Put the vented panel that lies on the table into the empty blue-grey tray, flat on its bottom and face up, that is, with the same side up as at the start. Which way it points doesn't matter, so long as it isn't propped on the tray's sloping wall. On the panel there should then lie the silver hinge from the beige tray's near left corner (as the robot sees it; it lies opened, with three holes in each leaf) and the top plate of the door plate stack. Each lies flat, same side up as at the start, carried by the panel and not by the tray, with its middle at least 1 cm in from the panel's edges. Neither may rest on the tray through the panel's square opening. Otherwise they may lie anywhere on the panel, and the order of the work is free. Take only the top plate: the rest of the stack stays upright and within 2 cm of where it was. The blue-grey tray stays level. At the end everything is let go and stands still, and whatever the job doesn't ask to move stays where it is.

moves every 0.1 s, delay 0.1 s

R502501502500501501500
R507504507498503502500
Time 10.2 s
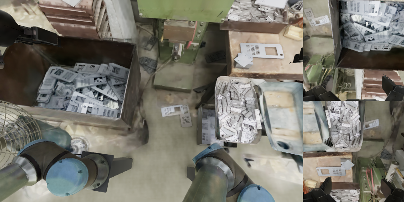C569 R597587308504588547401498512087 L415587329504587549400499509088

R514510516496506505500
R521516526494509507500
R525524535493511509500
R528532544491514510500
R528542551490516510500
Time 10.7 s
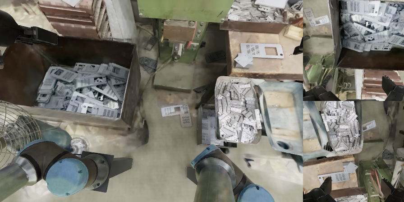C569 R606596320500592538404489527087 L415587329504587549400499509088

R526553557488517509500
R521563560487518508500
R516571562487519507500
R509578562487519505500
R503583559487518503500
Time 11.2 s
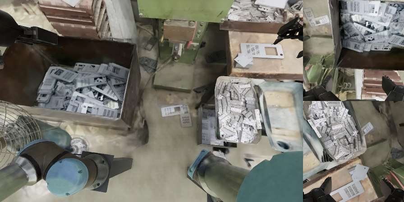C569 R615625348497598519418486556087 L415587329504587549400499509088

R496584554488517502500
R492581546489516501500
R489575538491514500500
R488565530492511499500
R490550521494508498500
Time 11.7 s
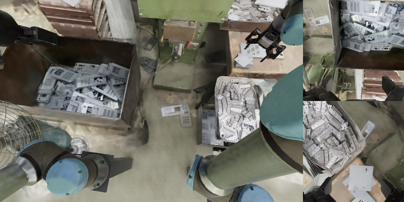C569 R611661368499600503435497576087 L415587329504587549400499509088

R493531513496505499500
R497514505
R499503502
hold
hold
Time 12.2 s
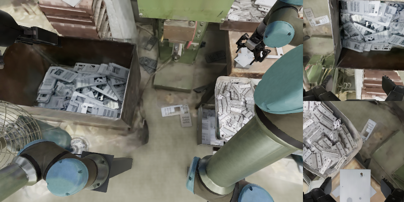C569 R610669371500600500438500578087 L415587329504587549400499509088

hold
R500506500
R500511499
R500516499500500500493
R500515498500500500493
R500511499500500500493
R500509499
R500509500
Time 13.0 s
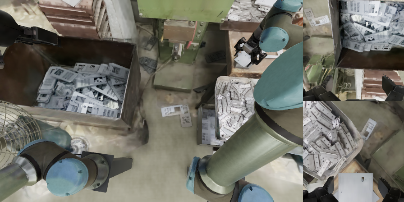C569 R609674371500600500438500578080 L415587329504587549400499509087

R500509499
R500507499
R500504499
R500503500
R500502500
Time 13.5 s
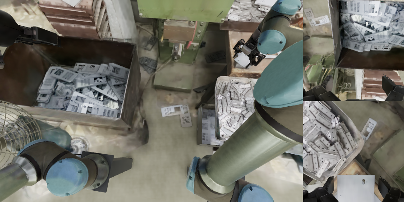C569 R609676370500600500438500578080 L415587329504587549400499509087

R500502500
R500501500500500500477
R500501500500500500477
R500501499500500500478
R500501499500500500492
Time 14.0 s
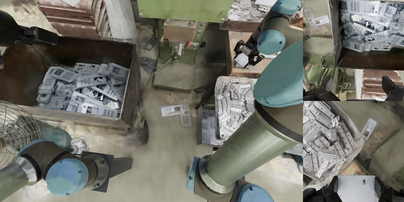C569 R609677371500600500438500578066 L415587329504587549400499509087

R500501499500500500492
R500501499500500500492
hold
hold
hold
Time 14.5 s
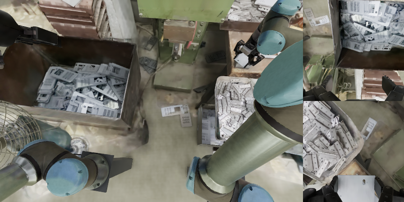C569 R609677371500600500438500578066 L415587329504587549400499509087

hold
R500497499
R500494499
R500488499
R501484501
R501482501
R501482501
R501487500
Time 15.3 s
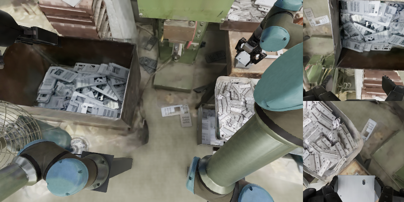C569 R609671370500600500438500578066 L415587329504587549400499509087

R501493500
R501498500
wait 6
R503500505500502500490
R513499516500509500490
R527500531500518500490
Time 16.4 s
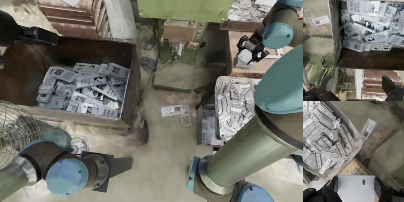C569 R611669372500600500440500580066 L415587329504587549400499509087

R539503543499527500490
R547506550499532500490
R551508551499535500490
R550511546500534500490
R544512538500531500490
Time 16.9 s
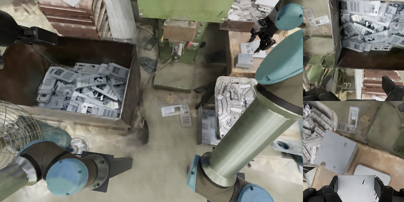C569 R631670394500600500485500599066 L415587329504587549400499509087

R535512529500525500490
R522509518500516500490
R510506507500507500490
R502503501
R500502500
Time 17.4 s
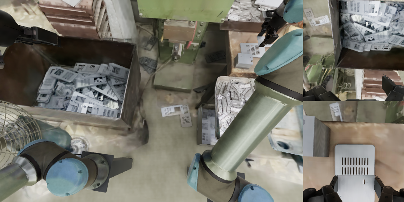C569 R641673402500600500509500600066 L415587329504587549400499509087

hold
R500502500
R500502500
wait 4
R500506500
R500511500
R500516500
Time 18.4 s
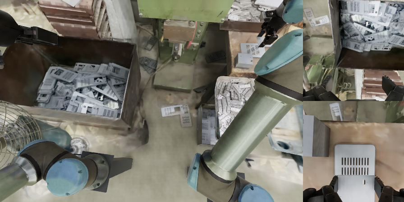C569 R641676402500600500509500600066 L415587329504587549400499509087

R500516499
R500516499
R500516499
R500516499
R500516499
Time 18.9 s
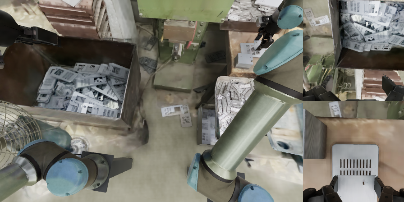C569 R641682402500600500509500600066 L415587329504587549400499509087

R500510499
R500510500
R500510500
R500511499
R500510499
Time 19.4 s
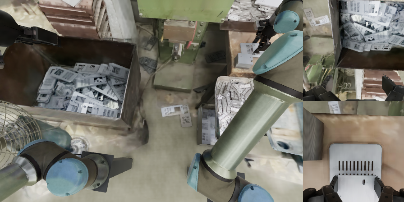C569 R641687402500600500509500600066 L415587329504587549400499509087

R500509499
R500507500
R500505499
R500504499
R500504500
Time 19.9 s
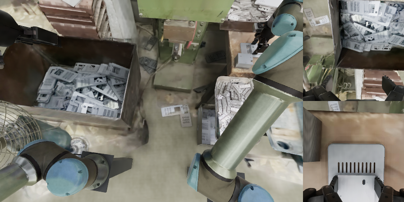C569 R641689402500600500509500600066 L415587329504587549400499509087

R500503500
R500502500500500500522
R500499500500500500522
R500496500500500500522
R500493500500500500512
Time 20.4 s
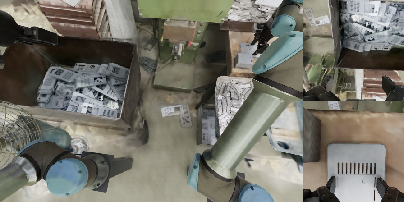C569 R641690402500600500509500600088 L415587329504587549400499509087

R500490500
R500487500
R500487500
R500487501
R500491501
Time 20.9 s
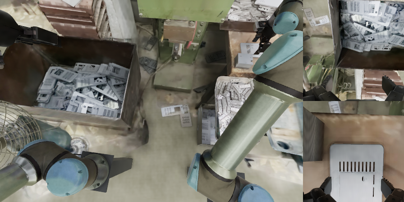C569 R641686402500600500509500600087 L415587329504587549400499509087

R500494500
R500497500
R500498500
hold
hold
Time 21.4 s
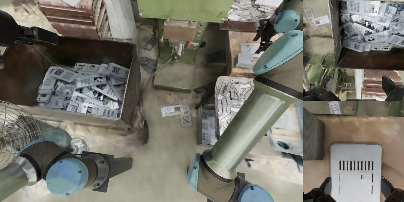C569 R641685402500600500509500600087 L415587329504587549400499509087

R507498503
R524498511
R545499519
R556502520
R553503516
R538503509
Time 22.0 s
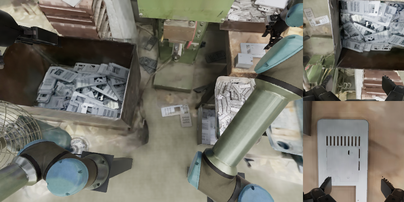C569 R659684409500600500509500600087 L415587329504587549400499509087

R517504503
R504502500
hold
hold
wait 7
R500503500500500500486
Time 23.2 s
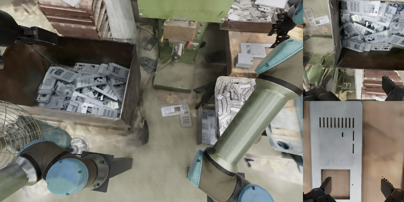C569 R663684410500600500509500600087 L415587329504587549400499509087

R500505500500500500486
R500507500500500500472
R499508500500500500484
R499508500500500500471
R500507500500500500484
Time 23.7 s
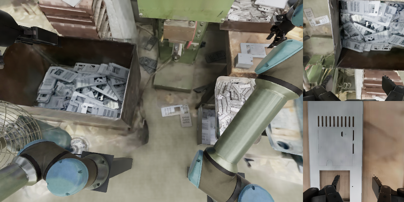C569 R663687410500600500509500600052 L415587329504587549400499509087

R500508500500500500486
R500508500
R499507500
R499505500
R499505500
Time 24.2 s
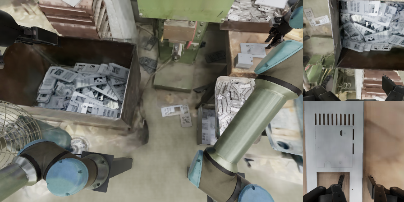C569 R663690410500600500509500600044 L415587329504587549400499509087

R500504500
R500503500
hold
R500501500
R500501500500500500471
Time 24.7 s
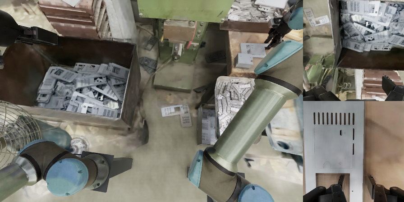C569 R663691410500600500509500600044 L415587329504587549400499509087

R499501500500500500471
R499501500499500501472
R500500500500500500487
R500500500500500500491
R500500500500500500491
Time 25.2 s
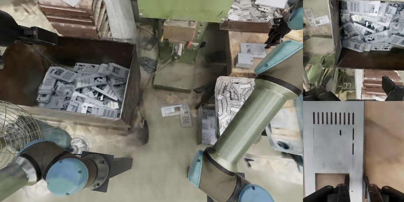C569 R663691410500600500509500600025 L415587329504587549400499509087

R500500500500500500491
hold
R500496500
R500493500
R500490500
R500487501
R500486501
R500486501
R501490501
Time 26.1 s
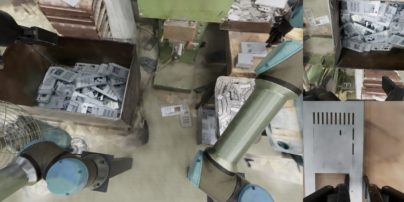C569 R663688410500600500509500600025 L415587329504587549400499509087

R501493501
R500496501
R500496500
R500496500
R500497500
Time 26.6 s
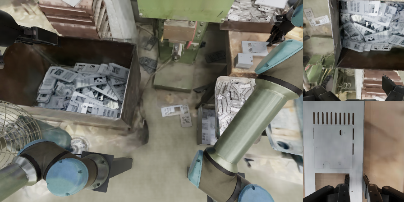C569 R663686410500600500509500600025 L415587329504587549400499509087

hold
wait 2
R501480501
R501442502
R500427501
R499452500
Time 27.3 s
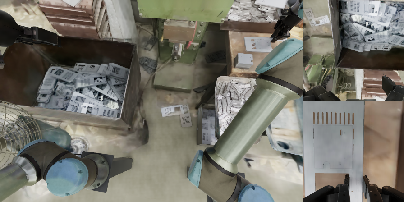C569 R664670411500600500509500600025 L415587329504587549400499509087

R499487499
hold
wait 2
R500501499499499501490
R502501496499497501490
R505503493500494500490
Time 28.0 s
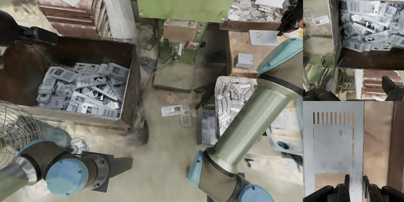C569 R663666410500600500508500600025 L415587329504587549400499509087

R510506487500492500490
R513503484500489500490
R515504480500486500490
R516505476500484500490
R517506472500482500490
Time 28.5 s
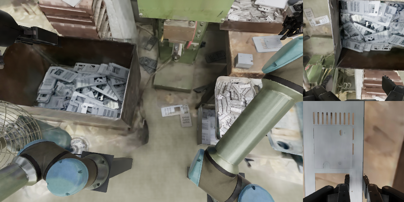C569 R668669403500600500489500599025 L415587329504587549400499509087

R517507469500480500490
R516508465500478500490
R515508462501477500490
R514510459500476500490
R512510457500476500490
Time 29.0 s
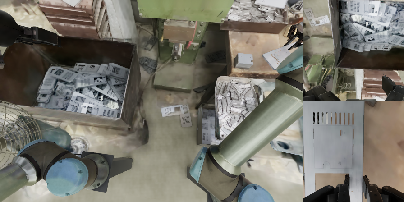C569 R675673387499600500455500589025 L415587329504587549400499509087

R510511455500475499490
R507511453501475499490
R505511452500475500490
R502511452500475500490
R500511453500476500490
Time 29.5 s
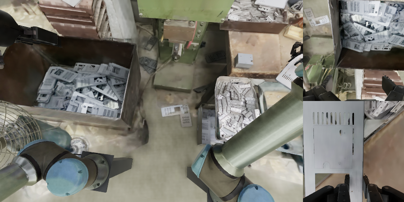C569 R678679366499600500424500565025 L415587329504587549400499509087

R497511453500476500490
R496510455500478500490
R494510457500479500490
R493509461500481499490
R492508464500482500490
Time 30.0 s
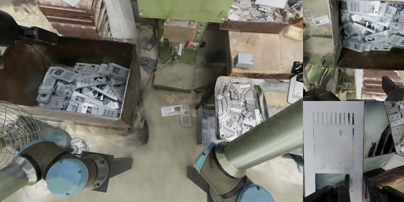C569 R676684346500600500406500534025 L415587329504587549400499509087

R492507468500484500490
R493507473500487500490
R493505479500489499490
R495504484500492499490
R497502489500495500490
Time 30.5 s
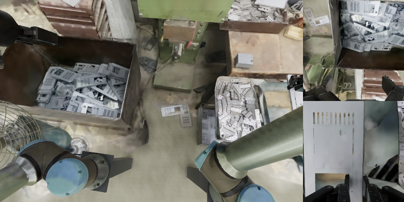C569 R672687334500600500401500514025 L415587329504587549400499509087

R500501495
R501499498
hold
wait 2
R503511496
R506538489
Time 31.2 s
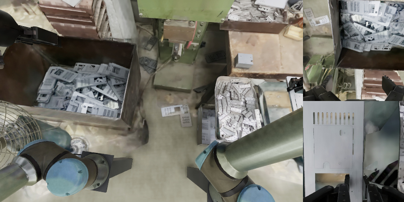C569 R672687333500600500401500512025 L415587329504587549400499509087

R507572478
R504590469
R499584467
R497559475
R497528487
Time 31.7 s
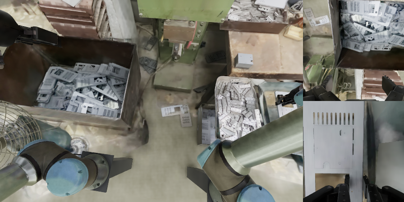C569 R674720321500600500401500512025 L415587329504587549400499509087

R499508496
R499502499
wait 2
R500505500
R500508500
R500510500
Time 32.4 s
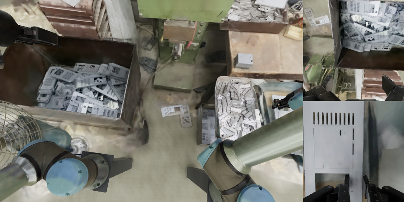C569 R674723320500600500401500512025 L415587329504587549400499509087

R500509500
R500508500
R501506501
R501504501
R501502501
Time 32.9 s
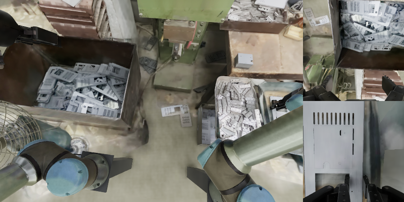C569 R674726321500600500401500512025 L415587329504587549400499509087

R500500500500500500517
R500499500500500500517
R500496500500500500517
R500493500500500500509
R500489500500500500536
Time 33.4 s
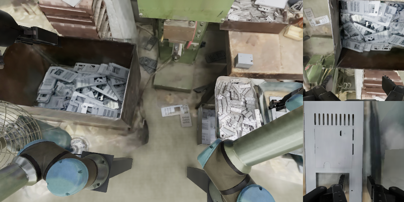C569 R674725321500600500401500512042 L415587329504587549400499509087

R500487500500500500536
R500485500500500500536
R500485500500500500524
R500490500500500500510
R499495500
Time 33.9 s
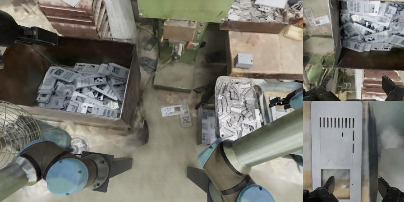C569 R674720321500600500401500512078 L415587329504587549400499509087

hold
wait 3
R488486495
R461460483
R435439472
R439447473
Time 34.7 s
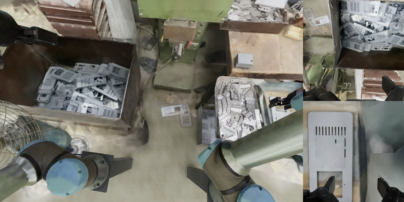C569 R662708315500600500401500512078 L415587329504587549400499509087

R467473485
R491493496
hold
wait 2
R492500498500502500500
R470499492500506500500
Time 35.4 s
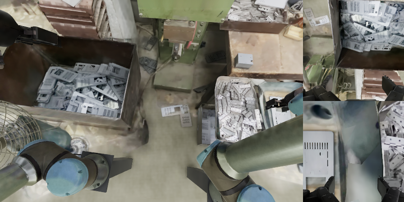C569 R653701311500600500401500513078 L415587329504587549400499509087

R440497481500511500500
R416496471500515499500
R402498461500518499500
R399502454500519500500
R407504452500518500500
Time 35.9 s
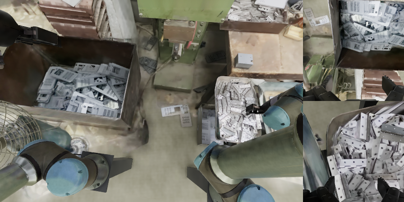C569 R616700296500600500407500536078 L415587329504587549400499509087

R426505458500515500500
R453504471500510499500
R479502486500505500500
R495501497
hold
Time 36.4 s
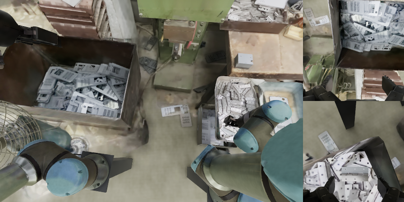C569 R596702284500600499413500549078 L415587329504587549400499509087

hold
hold
hold
R501505500
R501510500
R500514499
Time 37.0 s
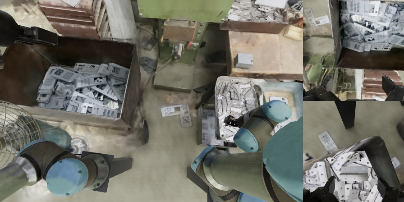C569 R597703284500600500413500549078 L415587329504587549400499509087

R500514499500499500500
R500514499
R500514500
R499514500
R499513499
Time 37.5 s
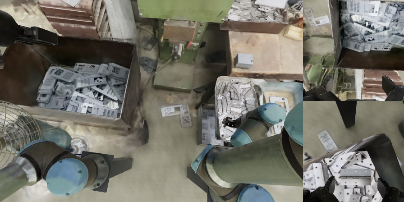C569 R597710285500600500413500548078 L415587329504587549400499509087

R499510499
R499508499
R499508499
R499507499
R499506499
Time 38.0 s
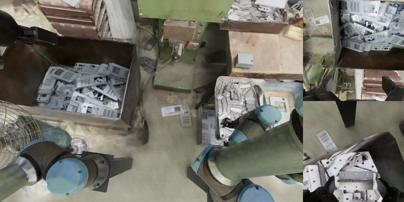C569 R597713284500600500412500548078 L415587329504587549400499509087

R499503499
R499503499
hold
hold
R500500500500499500478
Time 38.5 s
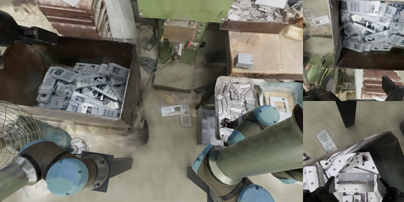C569 R597714284500600500412500548078 L415587329504587549400499509087

R500500500500499500478
R500500500500500500479
R500500500500500500492
R500500500500500500492
R500500500500500500492
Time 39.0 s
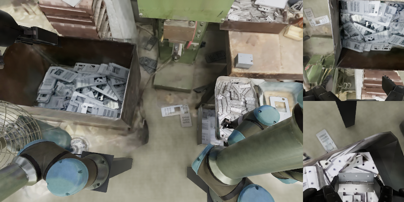C569 R597714284500600500412500548064 L415587329504587549400499509087

R500500500
hold
hold
R500500500
R500497500
R500493500
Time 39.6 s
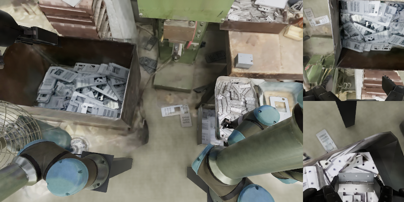C569 R597714284500600500412500548064 L415587329504587549400499509087

R500489500
R500488500
R500488500
R501488501
R501492501
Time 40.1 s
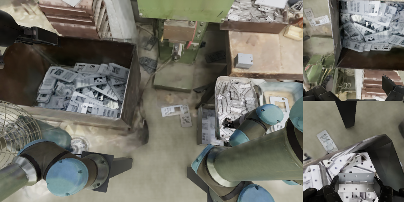C569 R596709284500600500412500548064 L415587329504587549400499509087

R501496501
hold
hold
R505496501
R519487504
R537472507
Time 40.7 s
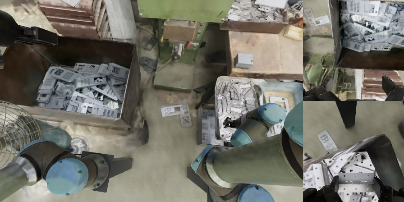C569 R600706285500600500412500548064 L415587329504587549400499509087

R548459506
R549452501
R541454497
R527466496
R512483498
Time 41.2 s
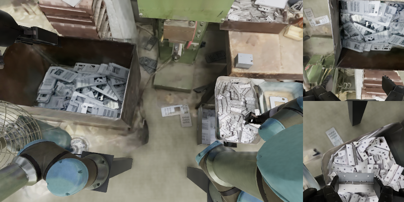C569 R617688285500600500412500548064 L415587329504587549400499509087

R503496499
hold
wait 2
R505501502500499500490
R519504505500497500490
R540509510500493500490
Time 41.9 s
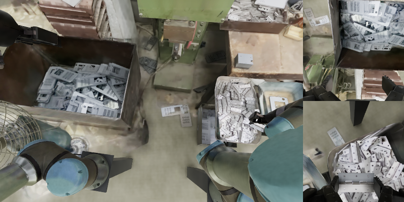C569 R622688286500600500411500546064 L415587329504587549400499509087

R559516513500490500490
R573524513500488500490
R581534509500487500490
R585544504500486500490
R582551499500485500490
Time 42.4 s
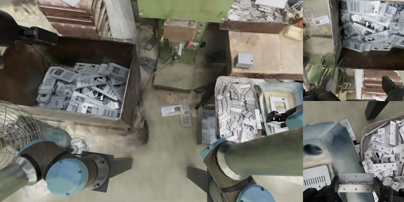C569 R657702291500600500404500527064 L415587329504587549400499509087

R575554494500486500490
R562551491500488500490
R547543490500491500490
R528528493500495500490
R512513496
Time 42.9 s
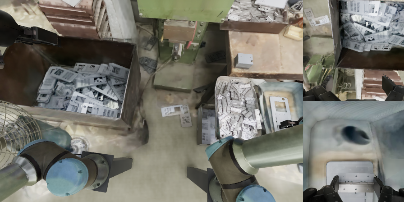C569 R679721288500600500401500512064 L415587329504587549400499509087

R503503499
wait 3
R501504501
R501507502
R501507502
R500506502
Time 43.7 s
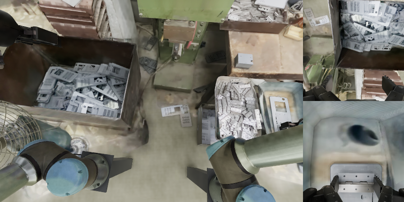C569 R680723288500600500401500512064 L415587329504587549400499509087

R499506501
R499506501
R499505501
R499504501
R499503501
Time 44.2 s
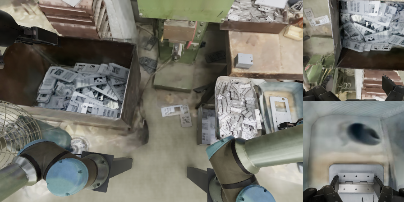C569 R680726288500600500401500512064 L415587329504587549400499509087

R500502501
R500501501500500500515
R500500501500500500515
R500497501500500500515
R500494501500500500506
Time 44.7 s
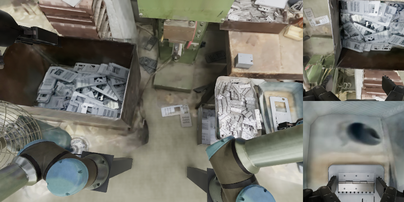C569 R680726288500600500401500513079 L415587329504587549400499509087

R500491501
R500490500
R500490500
R499490500
R500494500
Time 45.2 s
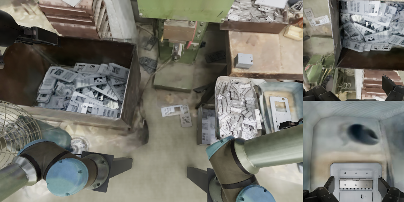C569 R680722288500600500401500513079 L415587329504587549400499509087

R500497500
hold
hold
R502485505
R504451514
R504419521
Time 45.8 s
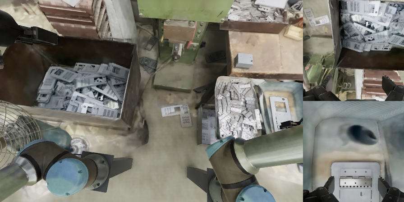C569 R680716290500600500401500513079 L415587329504587549400499509087

R501423518
R499458509
R500489503
hold
hold
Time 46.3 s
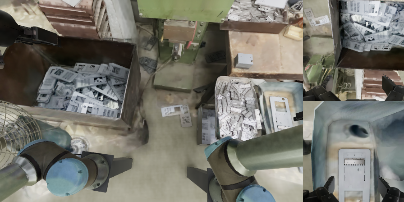C569 R681696294500600500401500513079 L415587329504587549400499509087

hold
hold
hold
hold
hold
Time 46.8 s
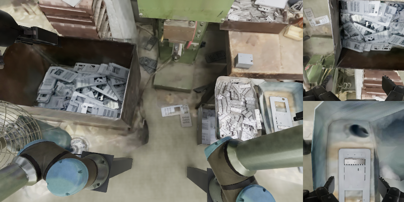C569 R681696295500600500401500513079 L415587329504587549400499509087

hold
hold
hold
hold
hold
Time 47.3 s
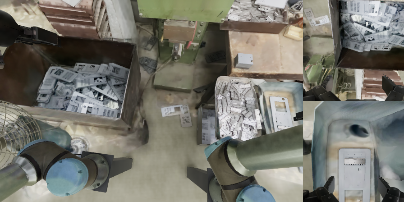C569 R681696295500600500401500513079 L415587329504587549400499509087

done
